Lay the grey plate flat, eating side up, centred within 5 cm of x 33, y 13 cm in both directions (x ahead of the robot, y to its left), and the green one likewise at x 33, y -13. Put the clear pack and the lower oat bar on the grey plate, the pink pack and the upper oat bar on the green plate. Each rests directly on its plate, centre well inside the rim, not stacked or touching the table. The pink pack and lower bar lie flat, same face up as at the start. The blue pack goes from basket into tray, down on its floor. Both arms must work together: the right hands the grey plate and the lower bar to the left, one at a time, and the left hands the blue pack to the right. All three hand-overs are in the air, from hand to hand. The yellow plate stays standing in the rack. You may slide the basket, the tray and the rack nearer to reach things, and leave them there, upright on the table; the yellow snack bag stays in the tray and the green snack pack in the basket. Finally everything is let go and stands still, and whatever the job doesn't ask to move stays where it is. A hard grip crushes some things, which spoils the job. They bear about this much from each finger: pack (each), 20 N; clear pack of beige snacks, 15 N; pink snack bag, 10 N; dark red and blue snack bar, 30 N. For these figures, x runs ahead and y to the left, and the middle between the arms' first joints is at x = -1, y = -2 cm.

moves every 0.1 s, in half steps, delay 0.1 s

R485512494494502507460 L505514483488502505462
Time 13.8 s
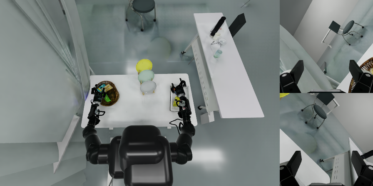C569 R582758386488517598565427520088e584729266 L400761374507497600446416501088e403727260

R468526488488504513460 L513530464474502511463
R440544478479506521460 L512548439461504518473
R424558474473508528471 L514556425454506522492
R410566467471508533483 L515560421450506523500
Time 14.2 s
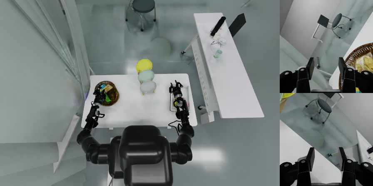C569 R575765384491527596573437525041e582732264 L403768366508518598453414520051e396725252

R408570466469508535493 L517558422450506523500
R404572465467508534500 L519556422450506523500
R405568468469510535500 L518554424450506523500
R403568467469510535500 L520552427451506523500
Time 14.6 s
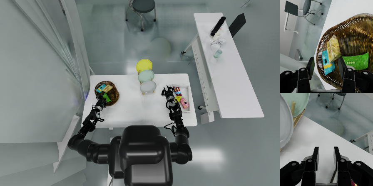C569 R558780377489546588587463531029e574737262 L407781350505554584468421553050e387718245

R404570465467510534500 L520548431453506524500
R415562469470508531500 L521546435454506522500
R426550476475506528500e468498516 L522542440456506520500
R448534485484506520500e485494514 L518528460468506516500
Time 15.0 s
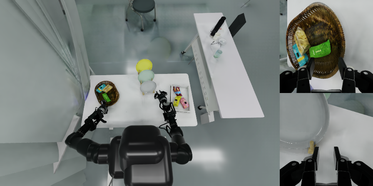C569 R541793370482561577595491530029e565740263 L411793334497581559482442579050e386714249

R467524490489504509500 L518518476481504509500
R485510495495500503500 L509506492491502503500
R492502500 L504502499
hold
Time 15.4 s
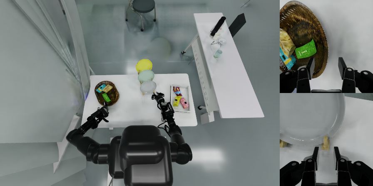C569 R535797368479565573596499528029e562739265 L413796329493587548487452587050e387713254

hold
hold
hold
R496512513500500500495 L503522511500498500486
R492522527500500500495 L502542521500496500486
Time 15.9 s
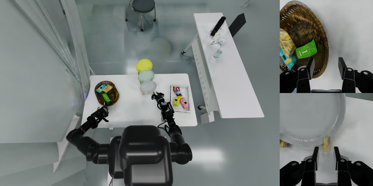C569 R535798369479565573596499528028e562738266 L413797330493588548487452587048e388713255

R489524530 L505548526500498500490
R488520528 L502546528
R489516522 L501534523
R490512518 L501526517
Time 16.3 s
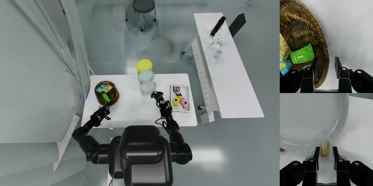C569 R534803374479565573596499528025e557734274 L412806335492588547486452587036e393718258

R493506510500500500476 L502512509502500501464
R494500505499500502476 L501504502502500501464
R496498501499500502487 L500500500500500500477
R498498499500500500492 L501500498500500500494
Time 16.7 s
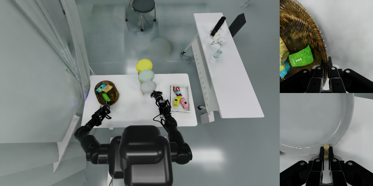C569 R533804376479565573596499528009e553729278 L413808336492587548486451586007e395720260

R498498501500500500492 L499500498500500500494
R499498502502500501492 L499500498500500500494
hold
hold
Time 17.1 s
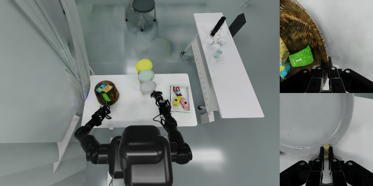C569 R533804376479565573596500528009e553730278 L413808336492587548486451586007e395720259

hold
hold
R506500479500508500492 L500502479
R510500459500516500492 L500502456
R517504442499520502492 L500502437
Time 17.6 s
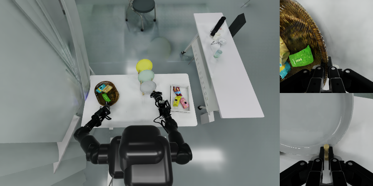C569 R533803374482565574597499525009e555733273 L413808334492587549486451586007e394720257

R519504437499520502492 L498502430
R517502436500520500492 L497502426
R515504436500522500492e519526437 L497504426
R510504436499520502492e521520444 L499504427
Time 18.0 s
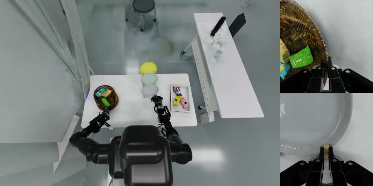C569 R537803362493565576600500510009e557743258 L413808321492587549486451586006e389719249

R514502437501518498492 L499502427
R518502439500520500492 L499502427
R510504436499520502492 L499502427
R512502437500520500492e500510450 L499502425
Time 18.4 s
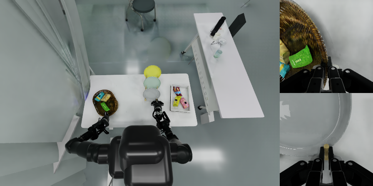C569 R540804348505565576600499494009e559747245 L413808305492587549486451586006e385717238

R512502437500522500492e500506452 L499502425e495494440
R511500449500516500492 L499504425e497494439
R507502456499514502492 L500506421
R501500475500508500526 L500504423
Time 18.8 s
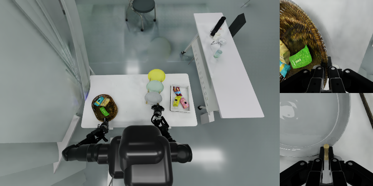C569 R543804338514565575598499482009e558748238 L414808293492587549486450586006e384715228

R497500491500502500526 L499504425
R496500499500500500520 L499504425
L502504423
R495486482 L502502436e508488452
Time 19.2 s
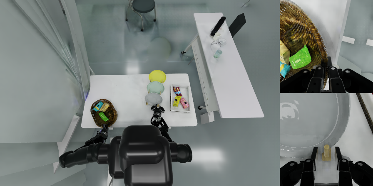C569 R543803336516564575598500479033e558748234 L413808278492587549486450586006e384712219

R492470464499498502500 L502502451e511492457
R499450477503480511512 L504504472
R512436493505466518512 L506504487
R534428512508458517508 L504500499
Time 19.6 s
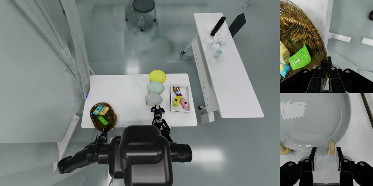C569 R540796333504564577599507489040e563747230 L413808272492587548486451586006e385710213

R536430521508454517500
R542436527506452500500 Le509504484
R542440529509452484500e618430552 Le512506481
R536450527508456471500e599428559 L503502497
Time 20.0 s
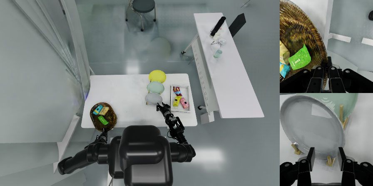C569 R544782336473560575596515523044e584739232 L413808272492587548486451586006e386710212

R536462525507460461500
R529470523508464459500
R527472522507466461500
R521480514505476470500e536446540 Le513506479
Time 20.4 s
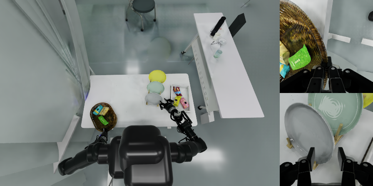C569 R549774341467563570586490550044e599727243 L414808272492587548486451586006e386711211

R517484511504486480500e526454531 Le515506477
R511492505501492490500
R505496504
R504502501
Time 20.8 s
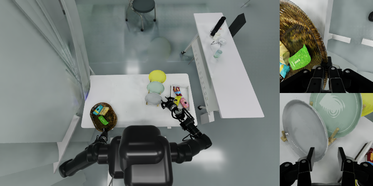C569 R551772342468566568579479558044e603720248 L414808272492587548486451586006e388711209

R502504499
hold
hold
hold
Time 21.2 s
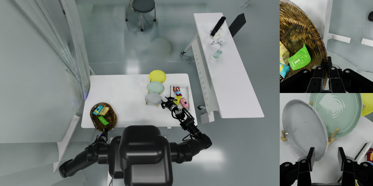C569 R551772342468566568579479558044e603720248 L414808272492587548486451586006e388711208

hold
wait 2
R496510513500494500492
R490522528500486500492
R485524535502488501494
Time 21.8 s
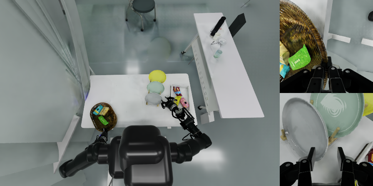C569 R551774344466566567577479560040e603720250 L414808272492587548486451586006e388711208

R482524532502494501500
R479522527
R481520523
R484516518
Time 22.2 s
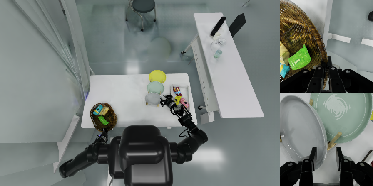C569 R549779350463566566574478563037e599722255 L414808272492587548486451586006e388711208

R485514514e490500520
R489506509500498500463e495496515
R494498505500498500463
R498498501500500500476
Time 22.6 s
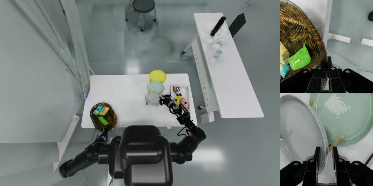C569 R547781352463566565574479564016e597722258 L414808272492587548486451586006e388711208

R498498501500500500494
R498498501500500500494
R498498501500500500494
hold
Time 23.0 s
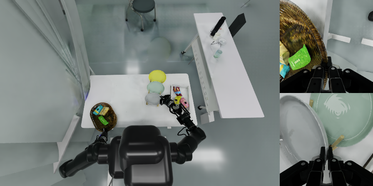C569 R547781352463566565574479564007e597722259 L414808272492587548486451586006e388711208

hold
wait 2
R501476511 L500498500500500500531
R503454520 L500498500500500500531
R507426533 L500498500500500500524
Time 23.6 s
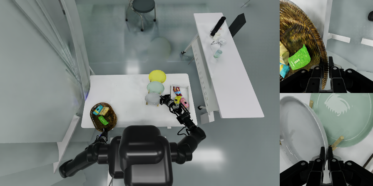C569 R547779353463567564574479564007e597721260 L414808271492587548486451586021e388711208

R510414538 L500498500500500500506
R479426521495498503494 L501478490e508488473
R449446502486496506494 L502460478e506472460
R418478476476494510494e481480542 L519446472502506501509
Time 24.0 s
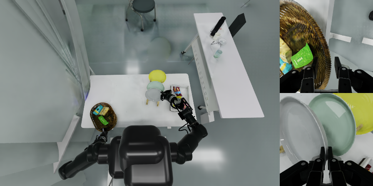C569 R545766357463569562574482565007e598716265 L414805271492587549486451586035e388710206

R404498465474494509494e483464549 L525436480505516504509
R402512457471492508494 L537446517514532508506
R406510458473492507494 L546462543519544512500e497500503
R407510460473492507494 L552468563524548511500e503514505
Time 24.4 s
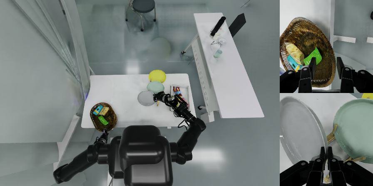C569 R526766349455577545572502569007e593710275 L420794271497583556503445583044e386704204

R406512458472492509494 L555470562524546509500
R409510463472494509494 L555470562524548511500
R411512461473494507494e445472546 L552470563524548511500
R435508473482494505494 L552468565524548511500e494516527
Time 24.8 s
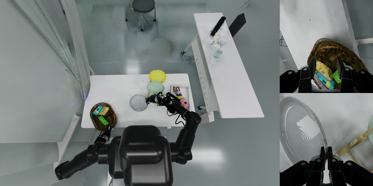C569 R508770340448582526569521569007e585704284 L431788283512573567534433566044e385706208

R455504484489496503494 L552468565526548512500e495516530
R479502492493500502494 L552470565526548512500
R492500498 L554468566526548512500
Re497470510 L551466567526548512500
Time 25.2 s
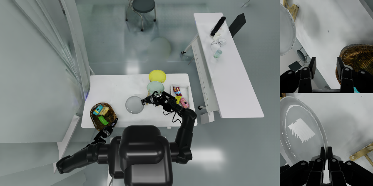C569 R500771337446582518567528569007e579702288 L442782295531563571558428538044e384709215

Re497462512 L554466566526548512500
R507496506 L552466565525548514500
R503496503 L550466565526548512500
L537474551521536508500
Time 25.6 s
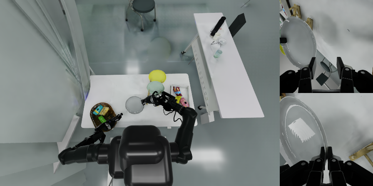C569 R500771337447583518567528569007e579698289 L452776307550555567571430503044e382711226

Re493464510 L527482537515524506500
Re493466510 L518490518506512502500
R503496505 L508494509
hold
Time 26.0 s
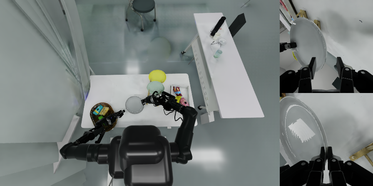C569 R500770337446582519567528569007e578695290 L456774313558551564573433487044e382712233

hold
hold
hold
hold
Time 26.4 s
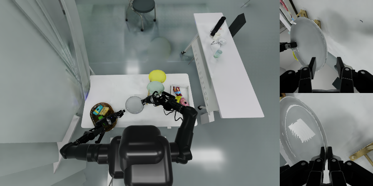C569 R500771337446582518567528569007e578694290 L457773314558551564573433487044e382712233

hold
hold
hold
L506508514500504500492
L514518529501508498492
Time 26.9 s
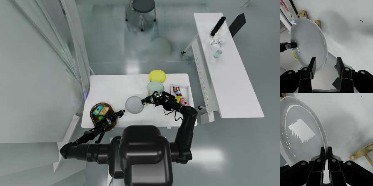C569 R500770337446582518567528569007e578694290 L457774314558551563573433487043e383713234

L521518535502506499494
L524518532502504499500
L525516528
L524516526
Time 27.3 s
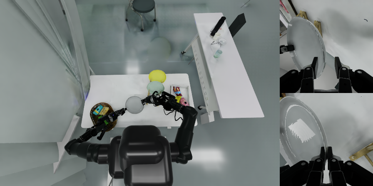C569 R500770337446582518567528569007e578694290 L461778320561550561572432484036e386718239

L522512519
L515510513
L508504509500500500464
L501502502500500500464
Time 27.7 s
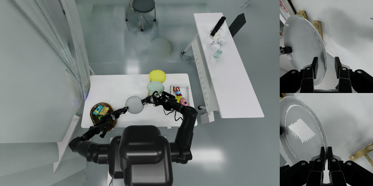C569 R500770337446582518567528569007e578694290 L464780323562550561571432483024e389721242

L499500502499500502476
L498500501499500502493
L498500501500500500493
L498500501500500500493
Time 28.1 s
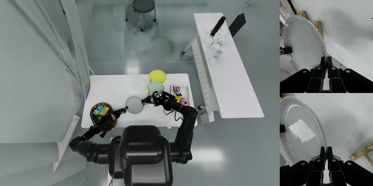C569 R500770337446582518567528569007e578694290 L465780323562550561571432483008e389721242

hold
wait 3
R500500500500500500534
R502500501500500500534
R502500501500500500527
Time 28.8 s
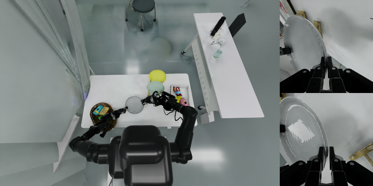C569 R500770337446582518567528569023e578694290 L464781323561551560572432484008e389721242

R502500501500500500508e497486503
R514478496e511466499
R530458490
R558456507509502498506
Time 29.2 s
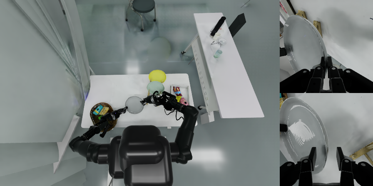C569 R501768336446582518566528569039e580690290 L464781323562551560572432484008e389721242

R580466526515504500506
R602486551521508500500e549470469 L497508489493488496493
R614504565525510499500e542482471 L493518475485478494493
R620512573528512498500 L493528460478472491493
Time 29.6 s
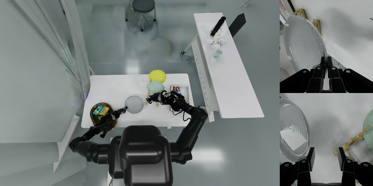C569 R517762343446579530568520571045e589685285 L463781322559551562572431489008e390722241

R620514573528512498500 L492530458476468491493
R619516569527512500500 L492532456474468488493
R619518569527512500500 L493532454474468488493
R613518563523512499500 L491532453474466488493
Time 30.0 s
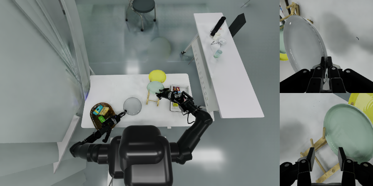C569 R540763358449570550573504568045e595687280 L461787315548558565566427517008e391724233

R603518555521510498500 L493530454474466488493
R572514540515506498500 L493530454474468488493
R545512524509504498500e499528496 L494530457476468489493
R516504511e501518496 L492532456476468491493
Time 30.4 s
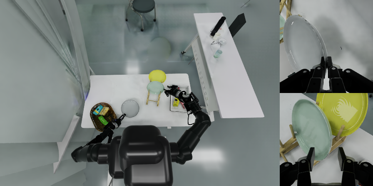C569 R558765369454563563577493564045e596692279 L458794306535568565551428547008e395727225

R504504501 L495532455474468488493
R497504497 L495542459478470489493
R497502497 L496552463479474492493
L499558475487484494493e520514497
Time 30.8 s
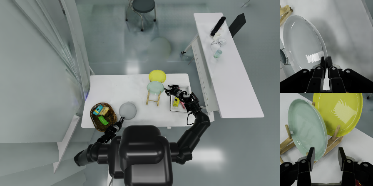C569 R559766370454562563577493563045e596694278 L456800299527575561536433565008e399730220

L501558488495494496493e517514507
L501552496
L504542499
L507522498
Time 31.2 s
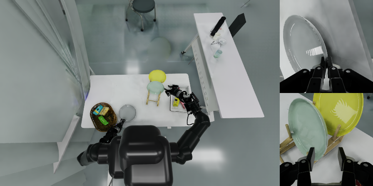C569 R559766369454562563577493563045e596694278 L455812297525576559531435570008e403732220

L507508498
L504500499
L505500497
L505500497
L504500499
L502500499
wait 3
L501506498
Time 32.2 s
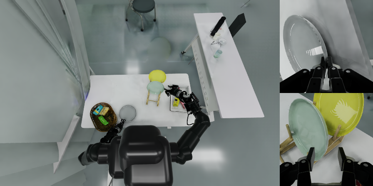C569 R559766369454562563577493563045e596694278 L456813297526576559531436570008e404733220

L500512500
L500516500
L501514502
L500500500
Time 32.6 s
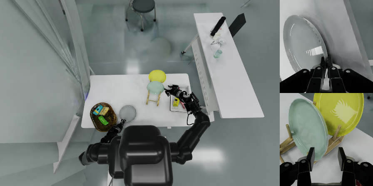C569 R559766369454562563577493563045e596694278 L456815297526576559531435569008e404734221

L500500500500500500493
hold
hold
hold
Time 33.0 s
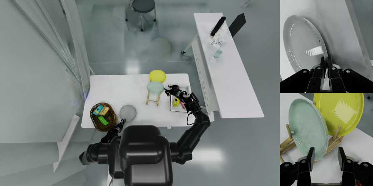C569 R559766369454562563577493563045e596694279 L456815298526576560531435569008e405734221

hold
R492510512500502500491
R482520526500504500491
R477528529500502500494
R478528527
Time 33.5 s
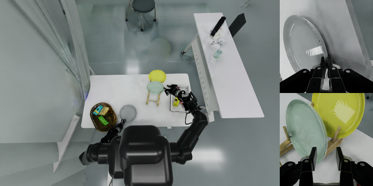C569 R557768373455562564578493562037e593696281 L456815298526576560531435569008e405734221

R480526525
R479522523
R485518516
R488514513
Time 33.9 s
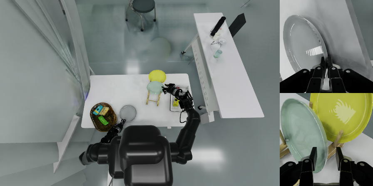C569 R553772377455562564578493562037e586701285 L456815298526576560531435569008e405734221

R494508507500502500463
R497504503500502500463
R500502500499500502476
R500502500499500502492
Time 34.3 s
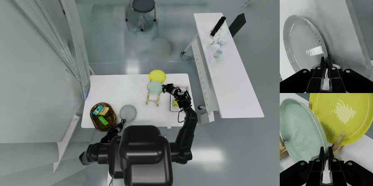C569 R552774379455562564578493562009e583703286 L456815298526576560531435569008e405734221

R500502500500500500492
R500502500500500500492
hold
hold
hold
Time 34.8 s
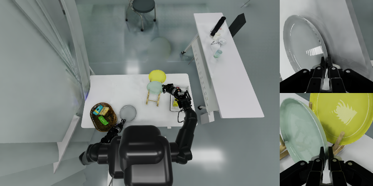C569 R552774379454562564578494562009e583703286 L456815298526576560531435569008e405734221

hold
R503478511 L500498500500500500519
R504454520 L501496502500500500519
R508424536 L501494502500500500516
R510410543 L499500498498500501505
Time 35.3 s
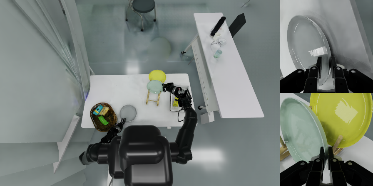C569 R552769380454563563578494563009e583701286 L457813299527575561530434568023e404734221

R505434512496510507492 L495492490
R495464476487518515492 L492484485
R493504433479524521493 L486470475
R493524417478528525493 L482460468
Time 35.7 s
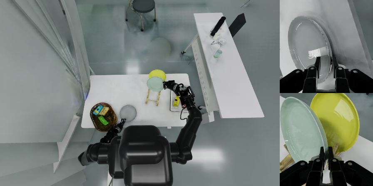C569 R552760380456564563584504555009e587695285 L456811297527575560530434569026e403732220

R489544403474526526493 L470450474497492497540
R491546403474526526493 L462444487492484493540
R490544405474528524493e545524447 L448430508485470487535
R490544405474528524493e539526447 L437420523482460484516
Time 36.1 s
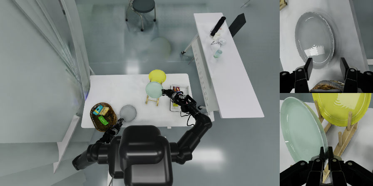C569 R550768362456567560590527534009e599695275 L451800293525577559521437575062e398727215

R487544404474528526493 L432434532482458482506
R488546405474528526493 L435454531481456480500e473482519
R488544405474526526493 L432480532478454481500e477488529
R490546405474528524493 L430494540482458482500
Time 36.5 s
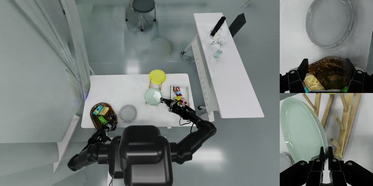C569 R547778343456570556587548509009e605700266 L437790299518583553486449585073e393723216

R488546407474528524493 L430508540482456482500
R487546404474528526493 L433518536478454481500e493504538
R488546405474528524493 L439518538479454479500e488500547
R487546404474528524493 L427516543482454482500
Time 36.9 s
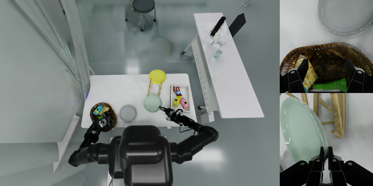C569 R544787324454572552577562482009e608703258 L424792305515588544452467581073e392724222

R485546404474526526493e508534444 L427516541482454482500
R487548402474526526493e505538439 L435518537481454480500e493498552
R488554421479524521493 L439516538481456480500e466466565
R487558438483518516493 L428514539480456484500
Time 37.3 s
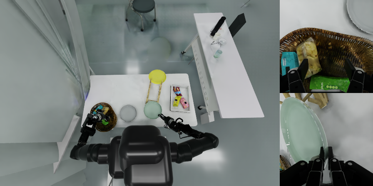C569 R542797306451573548560568457009e609710249 L412797312516592536424488564073e391724231

R493560469491510508493 L425506536484464491500e465444569
R496562484e477550479 L437496536492474498500
R497552497e477546479 L475496520498490499500
R497544497 L491498508
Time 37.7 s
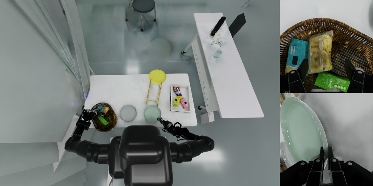C569 R541809300451573547554568450009e606718245 L402799317516594530412500547073e385715242

R498530501
R497518503 Le488476511
R498508501 Le488476511
Re497506491 L490494505
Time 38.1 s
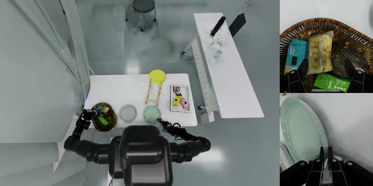C569 R541814300451573548553568450009e603722243 L402800317516594530412501547073e384714244

R500500500500500500519e498506487 L500498500
R498498499498500501519 L506504493
R498496499498500499515 L503502497
R504500495 Le490478514
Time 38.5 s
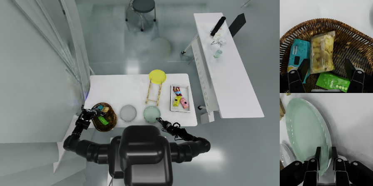C569 R539813301450572548552570451023e603723242 L401799317516594530412500547073e384713244

R510492488 Le490474514
R518482482 L493496504
R527466479e526470470
R536456477e529458465 L503504497
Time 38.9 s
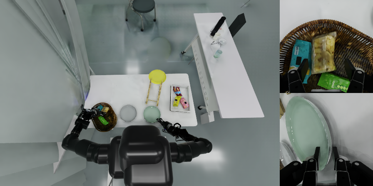C569 R542810298450573547553569450025e605719241 L401799318515594531412499547073e382710246

R548454508500492485511 L503504497e492480512
R554456543502484471511 Le492476514
R559448588507480462507 L493494504
R563448606507476456500
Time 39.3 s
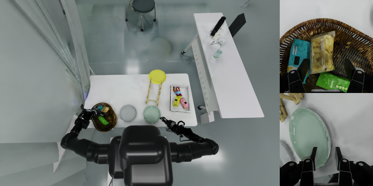C569 R551803301457580543565560453035e609712241 L401799318516594530412500547073e382708247

R566454622510472453500 L501502496
R568464624510472451500 L501502496
R566482622508474452500 Le494478515
R562494623508474452500 Le494478515
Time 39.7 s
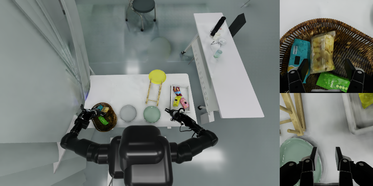C569 R566796326481590540591531473035e606709256 L402800317516594530411501546073e381707248

R558506613507476456500 L494496507
R549510602504476459500
R534508575503484470500 L502504494
R518504553503490482500 L504504495
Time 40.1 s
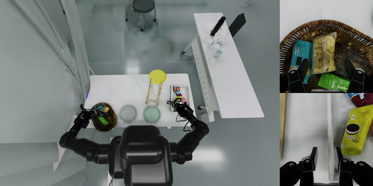C569 R578798345502591541599503488035e598710269 L401799317516594530412500547073e381705249

R506502523502494492500 Le497484512
R502500507 Le497484512
Re500492506 L494494507
Re500492506
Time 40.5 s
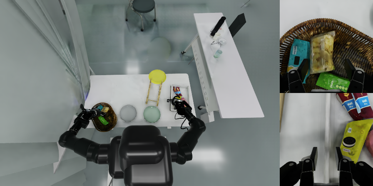C569 R578799348504591542600500491035e595711272 L401799318516594530412500547073e381703250

R503494503 L499502496
R503496503 L499502496
hold
hold
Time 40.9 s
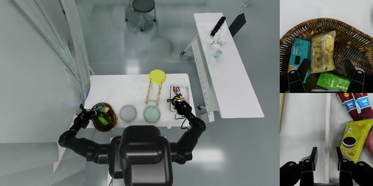C569 R579799348504591542600500491035e595710273 L401799317516594530412500547073e381703250

hold
hold
hold
R503518509500500500493
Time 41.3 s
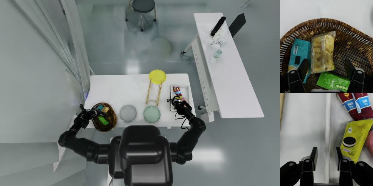C569 R579799348504591542600500491035e595710273 L401799317516594530412500547073e381703250

R505536518500500500493
R503546520498500499495
R497544518
R496534513
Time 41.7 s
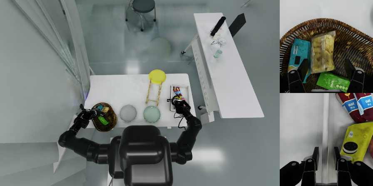C569 R580805351504591542600500491029e590713276 L401799317516594530412500547073e381703250

R497526510
R498512506500500500471
R498502501500500500471
R496500501500498500483
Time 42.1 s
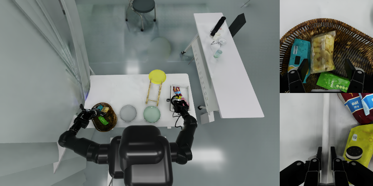C569 R580809353504591542600500491013e585716278 L401799317516594530412500547073e381703250

R498500501500498500492
R498500501500500500492
R496500499500500500492
R491500481
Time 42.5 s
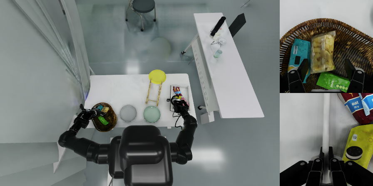C569 R580809353504591542600499491009e586716277 L401799317516594530412500547073e380703250

R489502461
R487504444
R487504438e540488470
R486504435e538488471
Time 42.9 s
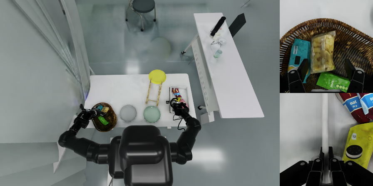C569 R577809346504590543600499491009e591715273 L401799317516594530412500547073e380703250

R488504434
R488504434
R486506433
R486506433
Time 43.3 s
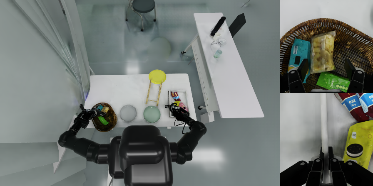C569 R574809335504590543600499491009e597713268 L401799317516594530412500547073e380703250

R486506433
R488504434
R486504433
R486504435
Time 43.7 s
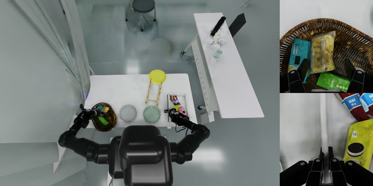C569 R571809323504590543600500491009e601713262 L401799317516594530412500547073e380703250

R486504435
R489504445
R493504454e507490496
R497502474498502499520e502488507
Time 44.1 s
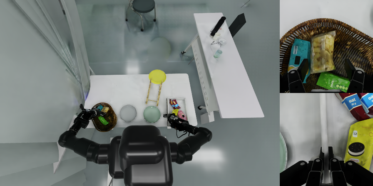C569 R568809312504590542600500491009e603713259 L401799317516594530412500547073e380703250

R499500489498500499520
R501498498500500500516
hold
R502480499
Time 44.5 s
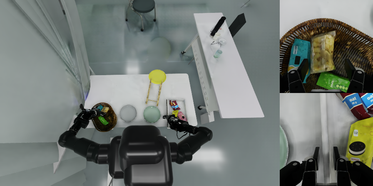C569 R568809310504591542600500491027e604711260 L401799317516594530412500547073e380703250

R502458499
R513436514502496499525
R522426525505492497525
R547436545506488500516
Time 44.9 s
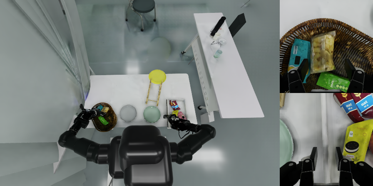C569 R569801310503591542600500493043e606703262 L401799317516594530412500547073e380703250

R567446564508482500500
R591472579509480497500
R593494580509478497500
R584518569507482496500
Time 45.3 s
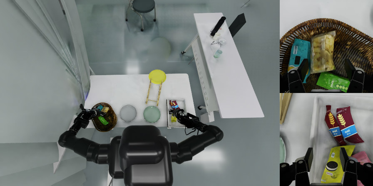C569 R580793323495589546600502508051e609694260 L401799317516594530412500547073e380703250

R573532557507486498500
R543532538504490499500
R531524522501494498500
R512512510
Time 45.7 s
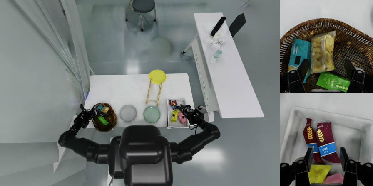C569 R592797333491587549598500517051e608696262 L401799317516594530412500547073e380703250

R508506502
hold
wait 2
R495518515500482500500 L503520503
R491534531500468500500 L506540508
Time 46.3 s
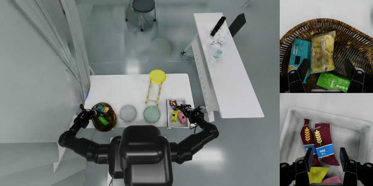C569 R593799334489587549598500521051e606698264 L401800318515594530411499546073e381704251

R490544535501474498500 L510550507
R487546531501482498500 L514548510
R487548521500490500500 L512544510
R491548516 L514542508
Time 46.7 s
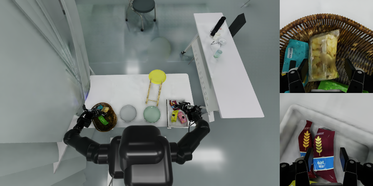C569 R591807341482587547593500537051e599706270 L401808319515594530411499546073e384709254

R493540510 L510532507
R492530506 L511526505e515510519
R494518500498500499495 L508514502499500498495e508502515
R496506501500500500495 L505504504500500500495
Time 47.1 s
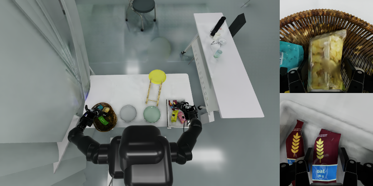C569 R590814343482587546593500537051e593714273 L402814320516594530411500546072e388713257

R500500500500500500494 L503498503500500500494
R498502499500500500494 L504500499501500498494
R498502499500500500494 L504500499501500498494
R499502498500500500494 L502502499500500500494
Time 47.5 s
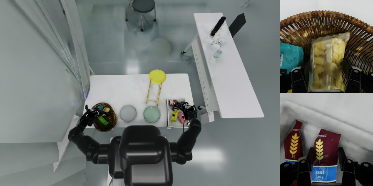C569 R590814343482587547593499537045e592714273 L403814321516594530411500546064e388713257

R499502498500500500494 L501502498500500500494
R499502498500500500494 L500502500500500500494
R499502498498500499495 L500500500500500500494
R501502498498500501507 L501500498500500500495
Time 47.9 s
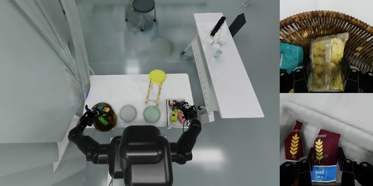C569 R590814343482586547593499537043e592714273 L403814321516594531411500546060e388713257

L500500500500500500495
L500500500498500499507
hold
hold
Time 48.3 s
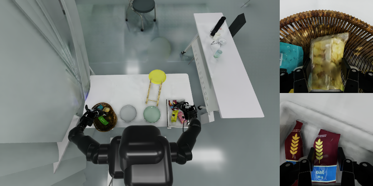C569 R590814343481587546593500537043e592714273 L403814321516594530411500546060e388712257

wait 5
R499488496 L501488498
R499474496 L499476498
R506442495 L494454498
R512416493 L488438497
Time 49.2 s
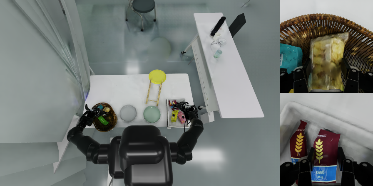C569 R589809342481587545593501538043e597708271 L404810320517594529412501547060e386709256

R488410484502496499500 L503430497502504501500
R464416475502492499500 L518430497501510502500
R423444463502484501500 L548440502502518501500
R406464460502480501500 L564448509502524501500e495462524
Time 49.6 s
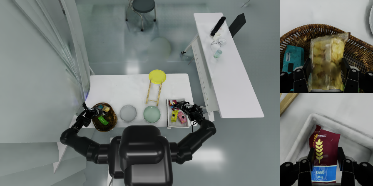C569 R584796338480587545591499542043e604697268 L407799319518594528414501551060e382703255

R388480455499478502500 L584464512502530501500e507474540
R392482458499478502500 L592470521504534501500
R390490455499478502500e498514501 L605484519504536499500
R386498454500478500500e491524508 L611494512502536499500
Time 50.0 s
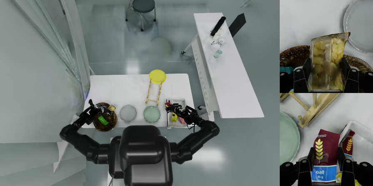C569 R560791328473587542583499556043e605695267 L426793321523594524429500570060e385700263

R383508451499478502500 L609508511501536498500e543506565
R383514451499478502500 L609518513501534498500e554506570
R385522451499478502500 L603522518502534499500
R383530451498476501500 L606524517502534499500
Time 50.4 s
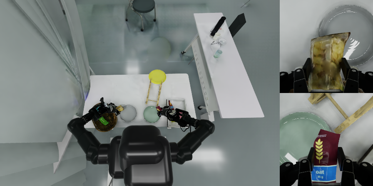C569 R540793320468587538575498566043e601700270 L444796322528594518445500584060e393702273

R389532453498478501500 L587534509501526498500
R392532456499480502500 L572538509501522498500
R424544467499486502500 L545546503500514500500e552520528
R452556478498490501500 L530548503501508498500e544518519
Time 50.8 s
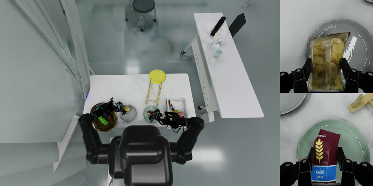C569 R519800311462586533565499576043e592710276 L459803323531594513461500592060e404707281

R482560490 L513544504
R492558498e478542489 L508542502
R500544500e487532488 L503534497
R501530498 L502524494
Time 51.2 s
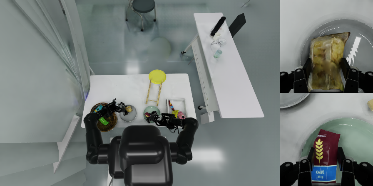C569 R515811309461587531562500578043e586717276 L462812325532594513463500593060e411711283

R500512500500500500514 L501512496500500500514
R502504501500500500511 L499506496499500502510
R502500501500500500507 L499502498499500502506
hold
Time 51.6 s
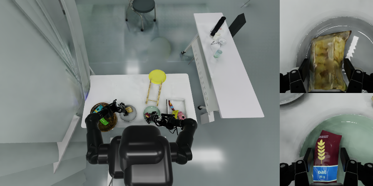C569 R515813309461587531562500578053e586719275 L462814324532594512463500593070e412712282

R507476496 L494478498
R515454490 L489454495
R533430489500502500522 L471428500
R548420487499504498522 L458416500502496501500
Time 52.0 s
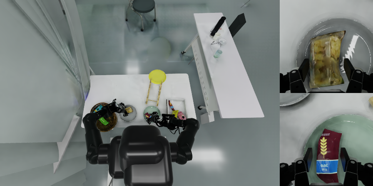C569 R517807306461587530562501578057e589715274 L461808322532594511464501593070e408709282

R585446494496508493514 L421430500506484502500
R616476501491514489500 L392448497507476504500
R639496503487518486500 L367468490504470507500e427444449
R638500505487518488500 L367472492505468506500e438446448
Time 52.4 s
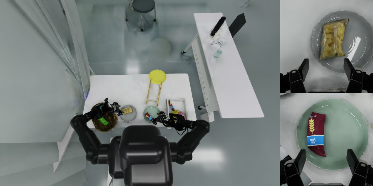C569 R534798304467590528567502574075e600704270 L446796321529594517454498589070e394698276

R640504506486518485500 L366478496507470506500
R642502506486518485500 L366484494507470506500
R638500505487518486500 L366498488505468506500
R642502506488520484500 L366504488507468506500
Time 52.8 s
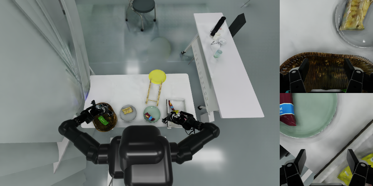C569 R561799304478595521575503566075e607695264 L421792320521594526437493577070e384690266

R638502505487518486500 L365516485505468506500
R638502505487518486500 L367522486505468506500
R628500504489518486500 L379524485505472506500
R616500503489516488500 L391524487503474505500
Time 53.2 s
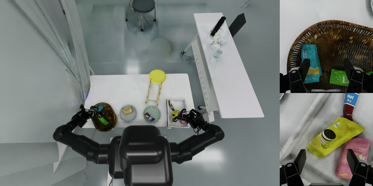C569 R587800304489598513583502556075e609691260 L395795318512593534422487562070e380689258

R584500504492510491500 L422518489501480504500
R557498504496506493500 L450512494501488502500
R522500502 L482506497
R508500502 L492502498
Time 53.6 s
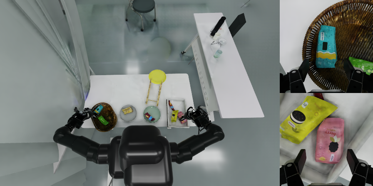C569 R602800304495599509586500551075e610690260 L381798317505593536416484552070e379690256

hold
hold
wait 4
R497518510500504500500 L505520506500494500500
R495536517500508500500 L507540511500490500500
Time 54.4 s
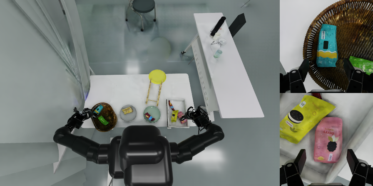C569 R603801305495599509587500550075e609691261 L381799317505593537416484551070e379691256

R492548514499506502500 L512550510500494500500
R493548508 L507550511500496500500
R495546503 L505546510
R496544501 L507544511
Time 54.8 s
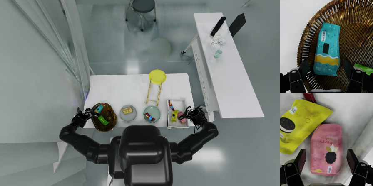C569 R602809308495599509588500547075e606697265 L381807319503593537413484547070e382699259

R496534501 L508534509
R496526499 L507526504
R496514499500502500495 L504514501498502499495
R499506498500502500495 L501506498498502499495
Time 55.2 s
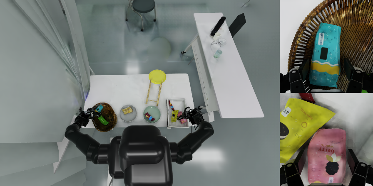C569 R602815308495599509588500547074e603702267 L382813321504593537413484547069e386704262

R501502496500500500495 L499502498499500502495
R499502496500500500495 L500500500499500502495
R501502496498500499495 L501500498500500500495
R501502496498500499495 L498500499500500500495
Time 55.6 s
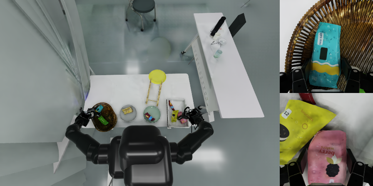C569 R601815308495599509588500547068e603703267 L383814321504593537413485547062e386705262

R501500498500500500495 L498500499500500500495
R501500498500500500495 L498500499499500502495
R501500498500500500495 L500500500500500500495
L500500500500500500495
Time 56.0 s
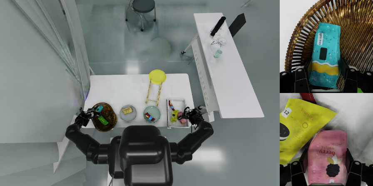C569 R601815308495599509589500547062e603703267 L383814321503593537413485547056e386705262

L500500500500500500495
L500500500500500500495
L500500500500500500495
L500500500500500500508
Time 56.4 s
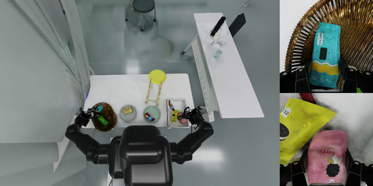C569 R601815308495599509589500546062e603703267 L383814321504593537413485547055e386705262

hold
hold
hold
R501486498 L500486500
R501472498 L501474498
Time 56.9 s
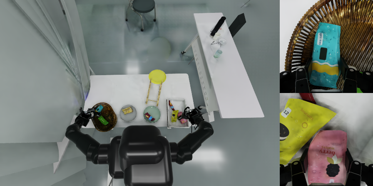C569 R601815308495599509589500547062e604702266 L383814321504593537413485547055e386704261

R503438503 L497444497
R503412503 L495420494
R471412512502494499500 L523414500504508501500
R436424521504490499500 L552422501504518501500
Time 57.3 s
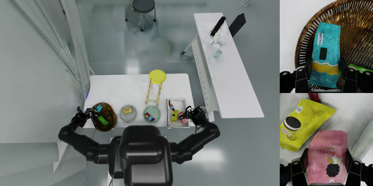C569 R601803306496600508588500547062e607694264 L384803319504593536414485548055e381695259

R394448527503484503500 L591446502504526501500
R383466528501482502500 L605464506506530502500
R371480529501478502500e465496556 L620476504504534501500
R369486528501478502500e454498566 L620476504504534501500
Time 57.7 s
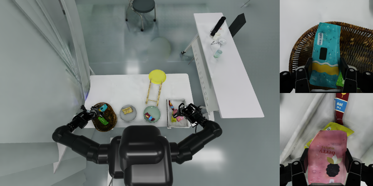C569 R582794310495600508583500555062e606690267 L401793319509592537424482563055e380688258

R370496530502476501500 L626476504502536499500
R369506528502476501500 L624476503502534499500
R370520524501478502500 L626476506504534501500
R372526525502478501500 L628476504504536501500
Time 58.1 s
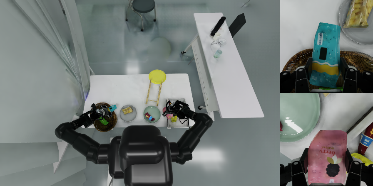C569 R557795316493599508574500567062e594692280 L425789319517592535441480579055e383689264

R374532523500480500500e401526560 L628476504504536499500
R377532522500480500500 L626476504504536499500
R409542519502484501500 L627476502504536499500
R436552510499490502500 L629476501504536499500
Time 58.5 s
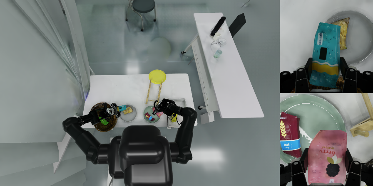C569 R534802320493599507565499576062e577698290 L448784319524591533462478590055e390692273

R472560502e441528510 L627476500504536501500e575484572
R487560500e450524506 L627476500502536501500e587474574
R499542502 L618470510506532500500
R498528499 L609474505504530499500
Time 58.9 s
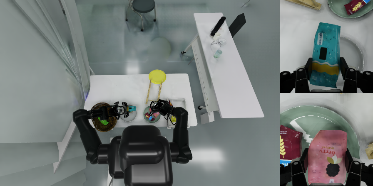C569 R528813321492599506563500578062e566704292 L472780319530591528485476596055e403690286

R498512499500498500509 L576484497502522501500e565476536
R498504499500500500509 L552488501502514501500e552468528
R498498501502500501507e488488507 L526492504502508501500
Re488488507 L513494504
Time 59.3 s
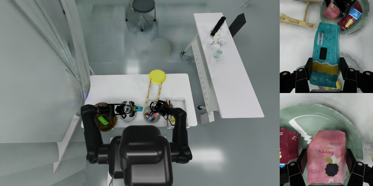C569 R528816321492599506563500578069e564706292 L485778319533591525497475597055e414686292

R499474504
R500452500
R500424500502498501495
R498408499503494503495 Le519474508
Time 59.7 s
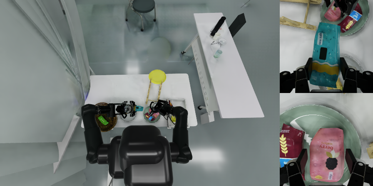C569 R528809320492599506562500579070e566700293 L486778319534591525498475597055e415685293

R473404500514478510495e517406507 Le522466509
R454408499521464514495e507408504 L503494505
R446414492523456515500
R443418494524456518500 L497502497
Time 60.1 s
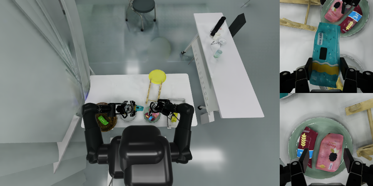C569 R520791319482597514545495589063e569684294 L486777320534591525498474597055e418682294

R443422489522456519500 Le521472506
R443422489522456519500 Le525468507
R446426492522458517500 L503496505
R448428491520460516500
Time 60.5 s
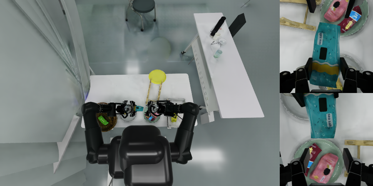C569 R508775318464591521515483597062e572674292 L486777319534591525498474597055e420679294

R462448493514472510500
R476464495510482507500
R489484495505492506500 Le516482503
R499496496 Le516484503
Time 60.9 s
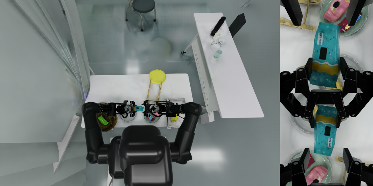C569 R500766317453585523498473596062e572669291 L486778319534591524498475597055e420678294

R503500497 L501498504
R503500497
R503502497
R504502499
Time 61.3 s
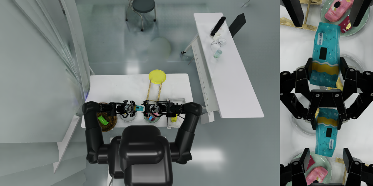C569 R500765317452585523498473596062e573669291 L486777320534591525498474597055e422677295

hold
hold
hold
hold
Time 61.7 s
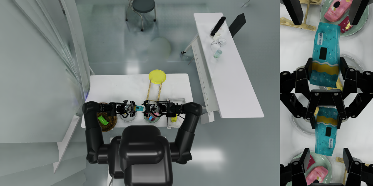C569 R500765317452585523498473596062e572669291 L486778319534591525498475597055e422677295

R491516502
R482532505
R477540506
R477540506
R479536506
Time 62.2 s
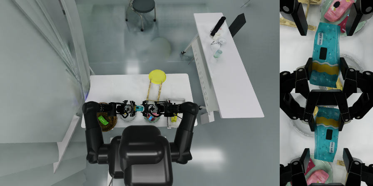C569 R497771318452585523498473596062e569673293 L486778319534591525498475597055e422677295

R479534506
R484528506
R487522502
R493512502501500498495
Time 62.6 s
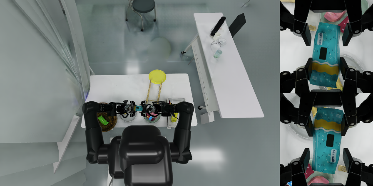C569 R494777319452585522498474596062e565678295 L486778319534591525498475597055e422677295

R498504501501500498495
R498502501500500500494
R498500501500500500494
R498500499500500500494
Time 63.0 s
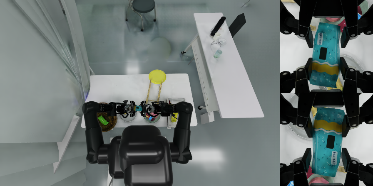C569 R494777319453585523498474596056e564679295 L486778319534591525498475597055e422677295

R498500499500498500494
R500500500500500500494
R500500500500500500494
R500500500500500500494
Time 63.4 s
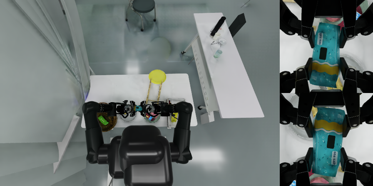C569 R494778319453585522498474596049e564679295 L486778320534591525498474597055e422677295

R500500500500500500494
R500500500500500500495
R498500499500500500495
R500500500500500500507
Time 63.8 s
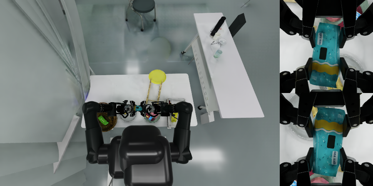C569 R494778319453585522498474596047e564679295 L486778320534591525498474597055e422677295

hold
hold
hold
L501498498500500500520
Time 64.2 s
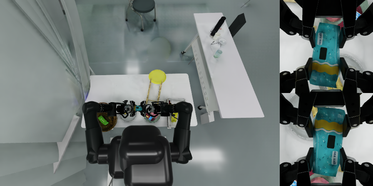C569 R494778319453585522498474596047e564679295 L486778320534591525498474597055e422677295

L501498498500500500520
L499498502502498501514
hold
L492478493
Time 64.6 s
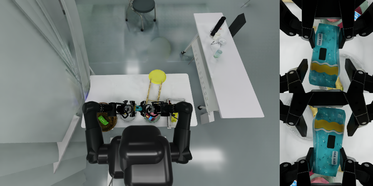C569 R494778319453585522498474596047e564679295 L486777319534591525498474597075e421675294

L483458489
R524506497499512502500 L472436490501500496495e466438480
R547510491497524503500 L466426488502502492495e455432470
R585520479493540504500 L468450497503504484495
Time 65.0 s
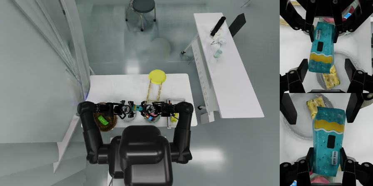C569 R496778319453585525504473596047e567680294 L483769316536590524498475597072e417670292

R609526478492552506500 L472480504503504476495
R621530473491558508500 L476500503500500485495
R621530471491560508500e596538449 L485504500499498496495
R624530470491560508500e592538442 L498502499500498500495
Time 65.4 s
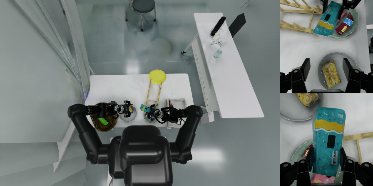C569 R516782316460584538539478589047e582684289 L479764316546585524498474597066e408666287

R623530472491560508500 L498502501500498500495
R623530472491560508500 L498502499500500500495
R623530472491560508500 L500500500500500500495
R624530470492560506500 L498500501500500500495
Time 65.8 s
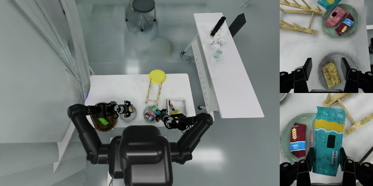C569 R540787312473583548574485566047e597689277 L479764316547585524498474597059e408666287

R624530470492560506500 L498500501500500500495
R624530470491560508500e545508434 L499500502500500500495
R625528472492560506500e540504437 L500500500500500500495
R627528471492560506500 L500500500500500500495
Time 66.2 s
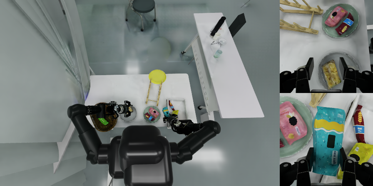C569 R564793307490585552595493530047e606691266 L478764316546585524498474597052e408666287

R623528472494558507500 L501500498500500500495
R624526474494558505500 L501500498500500500495
R622526474494558507500
R593538482496544505500
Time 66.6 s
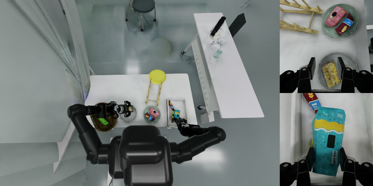C569 R589798301506587548599499489047e610691258 L479764316547585524498474597046e408666287

R566550488498530501500
R525560493498512501500
R506562495
R495548496
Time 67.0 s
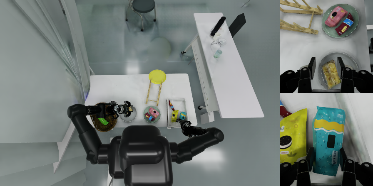C569 R600810300514588545596500471047e610696257 L479764316547585524498474597045e408666287

R497532497
R498514499500500500514
R499504498500502500510
R498500499500502500506
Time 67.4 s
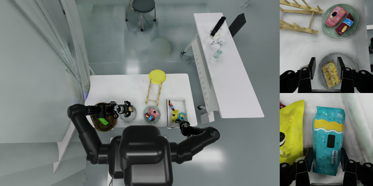C569 R600813299514588545596500471054e608700259 L479764316547585524498474597045e408666287

hold
R494478492
R492456483
R491430487500494500495
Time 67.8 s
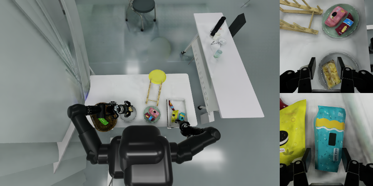C569 R599811298513588545596500471057e609698258 L479764315547585524498474597045e408666287

R487414494500486500495
R476440539500468500494
R469474578502452499494
R462490601504444499494
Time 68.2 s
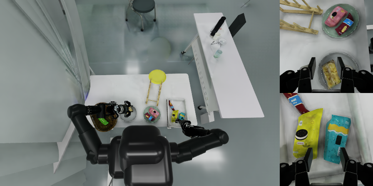C569 R594799301505589546599500488051e612688255 L479764315547585524498474597045e408666287

R457496602502444499500
R460496599501448498500e480518538
R460496594500448500500e477522541
R473498569502464501500
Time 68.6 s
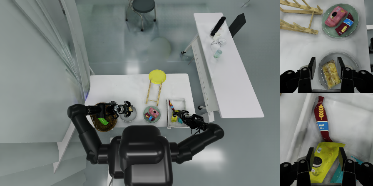C569 R585798320487589544596500529047e608690263 L479764315547585524498474597045e408666287

R484498547502476499500
R489500522500488500500
R498500508
hold
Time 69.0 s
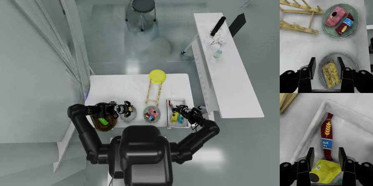C569 R582798328480588542590500543047e605692268 L479764315547585524498474597045e408666287

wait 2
R500520508500498500495
R497540516500496500495
R493550517500496500495
R490550514
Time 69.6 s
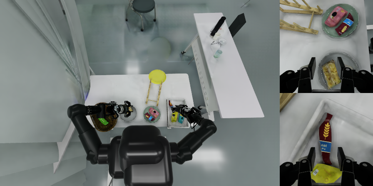C569 R582802331479588542590500544043e603696270 L479764315547585524498474597045e408666287

R490546512
R490544512
R491534510
R492526506
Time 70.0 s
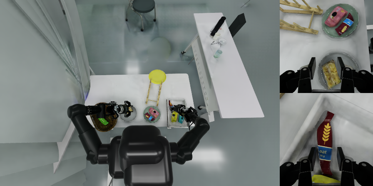C569 R581811333479588542590500545041e598704273 L479764315547585524498474597045e408666287

R494512505500500500495
R498504501500500500495
R500500500500500500489
R500500500500500500489
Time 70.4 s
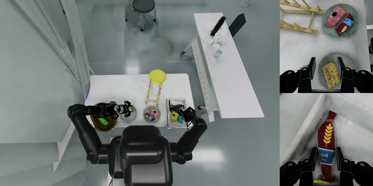C569 R580813334479588542589500545036e596706274 L479764315547585524498474597045e408666287

R502500501500502500489
R502500501500502500489
R500500500500500500489
R500500500500500500489
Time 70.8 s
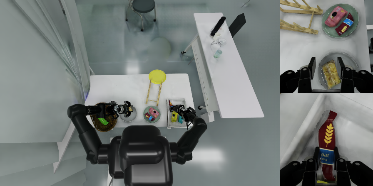C569 R580813334479588542590500544026e596706274 L479764315547585524498474597045e408666287

R500500500500500500495
R500500500500500500495
R500500500500500500495
R500500500500500500505
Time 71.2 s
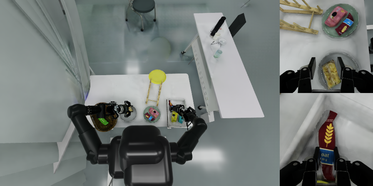C569 R580813334479588542590500544026e597706274 L479764315547585524498474597045e408666287

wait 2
R500486500
R501474498
R505444497
R508422494
R486414492502492499500
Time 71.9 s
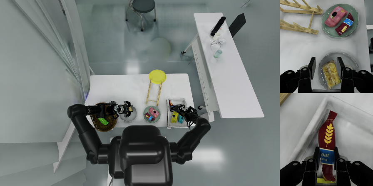C569 R580806333479589541590501544026e600700272 L479764315547585524498474597045e408666287

R462418489505482497500
R420440487507470496500
R400460487510462495500
R382472484509458497500e490498512
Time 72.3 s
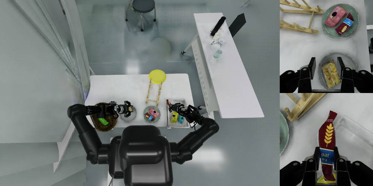C569 R569793330475588541582496558026e603690270 L479764315547585524498474597045e408666287

R380474483509458497500e486504519
R380474483507460498500
R380474483507458496500
R379472487509458497500
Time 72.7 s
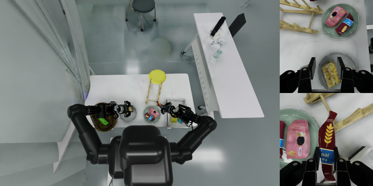C569 R546788327467586538561489578026e600690275 L479764315547585524498474597045e408666287

R378474483509458497500
R380474483510458495500
R378472483508456494500
R378472483507456496500e440504541
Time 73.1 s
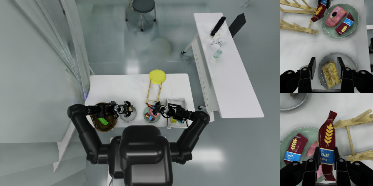C569 R523783324460586532536482592026e591689283 L479764315547585524498474597045e408666287

R377472485509456497500e434504539
R390476484509462497500
R400476487507466496500
R429484492505476497500
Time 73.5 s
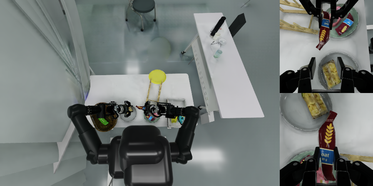C569 R498778320454586524505476597026e578689291 L479764315547585524498474597045e408666287

R453488497504484499500
R480494498502492499500
R492498500
hold
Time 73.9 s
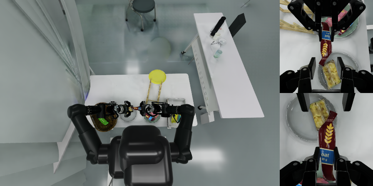C569 R492776319453585522498474597026e572688293 L479764315547585524498474597045e408666287

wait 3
L509516505
L518532510
L524540509
L525540507
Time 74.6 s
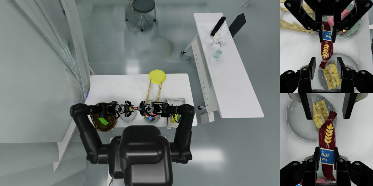C569 R492776319453585522498474597026e572688293 L481769317546585524497474597045e411670289

L522536504
L522532504
L518524503
L516520503
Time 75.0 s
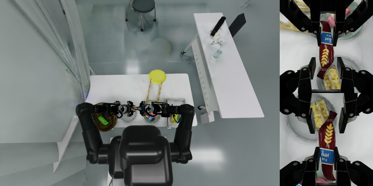C569 R492776319453585522498474596026e572688293 L484775319546585524497474597045e414675292

L510510501500500500495
L506502500500500500495
L502500501500500500489
L502500501500502500489
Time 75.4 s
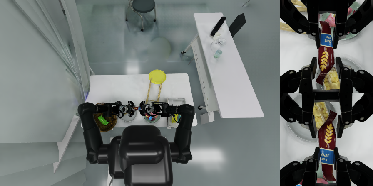C569 R492776319453585522498474596026e572688293 L485777319546585524497474597040e416677293

L502500499500502500489
L502500501500500500489
L502500501500500500489
L502498501500500500489
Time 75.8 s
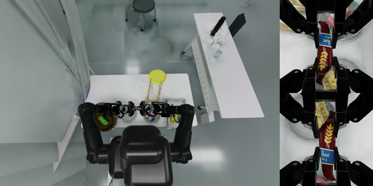C569 R492776319453585522498474596026e572688293 L485777319546586524498475597029e416677293

L502498501500500500495
L502498501500500500495
L502498501501500498495
L502500501501500498505
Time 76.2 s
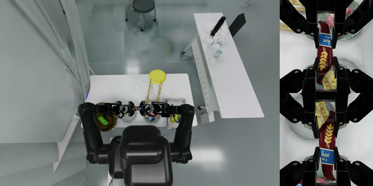C569 R492776319453586522498474596026e572688293 L485777319546586524498475597029e416677293

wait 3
R500498500499500502520
R500498500499500502520
R500498500500500500514
L494502498
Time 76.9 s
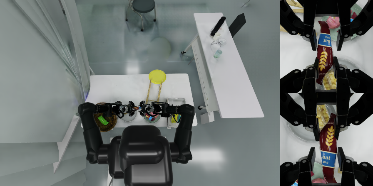C569 R492776319453585522498474597044e572688293 L486776319547585524497474597029e416677293

R511482497 L496502499
R521462492 L496502499
R536444490 L484516491496494501500
R547438489500504500500e544438478 L472528483492490500500
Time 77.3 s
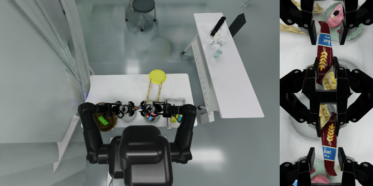C569 R495771317453585521497474597045e576685292 L485777319547585524497474597029e415677293

R576452497497518503500e563446464 L453550469484480497500
R599470504494528505500 L442562462480474496500
R619486506493534504500 L433574453476470497500
R621492507493536504500 L430576454476470495500
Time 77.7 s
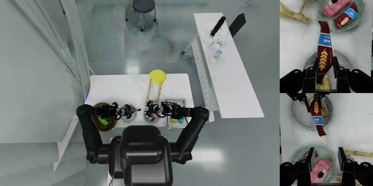C569 R510763316454585525510478597045e588676284 L476787313545587521483485597029e410683290

R626496506490538505500 L435576458480472496500
R624494503489538507500 L440574462482474499500
R613496504490536505500 L466566473488484499500
R599496504493532504500 L482562484492492498500
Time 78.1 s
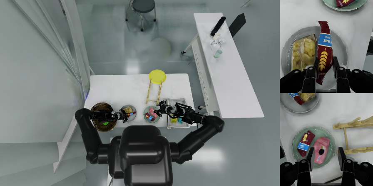C569 R536762317457585531538486592045e603673269 L463803306543588518464498593029e405694286

R570496504495522503500 L499556489e507550490
R549498502496516501500 L500552492
R525500501498508501500 L504538493
R510500501 L504526493
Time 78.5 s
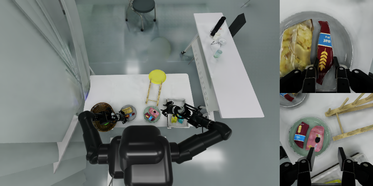C569 R546761317459585533547489587045e607672262 L462812305543588518463500593029e406701285

L506512495500502500514
L503502497500502500509
L502500499500500500505
hold
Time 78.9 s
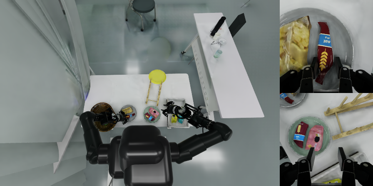C569 R546761317459585533548489587045e608672261 L463814305544588517463500593038e406702284

L493476496
L486452492
L470426495
L460412494
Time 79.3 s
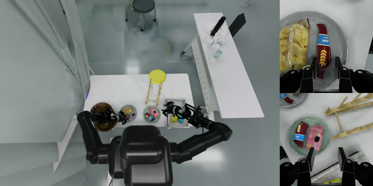C569 R546761317460585533548489587045e608672261 L461808303544588516464501593038e403698284

L445410490
L435414487
L445436490e447442453
L459454496e462462460
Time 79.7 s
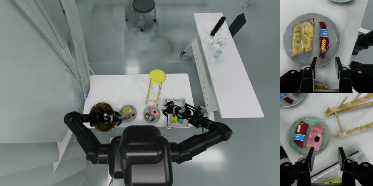C569 R546761317460585533548489587045e608672261 L451791299544588516464501593038e393683279

L480478498
L492492500
hold
hold
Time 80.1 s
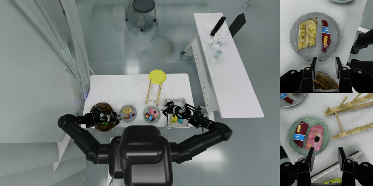C569 R546761317460585533548489587045e608672261 L448787299544588517463500593038e389679274

hold
hold
hold
hold
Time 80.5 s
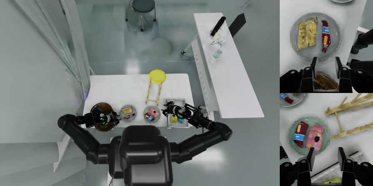C569 R546761317460585533548489587045e608672261 L448787299544588517463500593038e389679274

hold
hold
hold
hold
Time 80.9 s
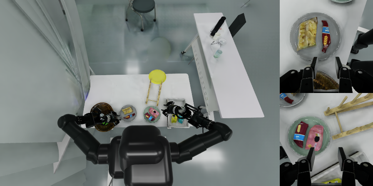C569 R546761317460585533548489587045e608672261 L448787299544588517463500593038e389679274

hold
hold
hold
hold
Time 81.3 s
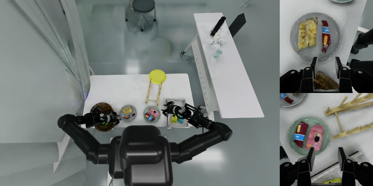C569 R546761317460585533548489587045e608672261 L448787299544588517463500593038e389679274

done
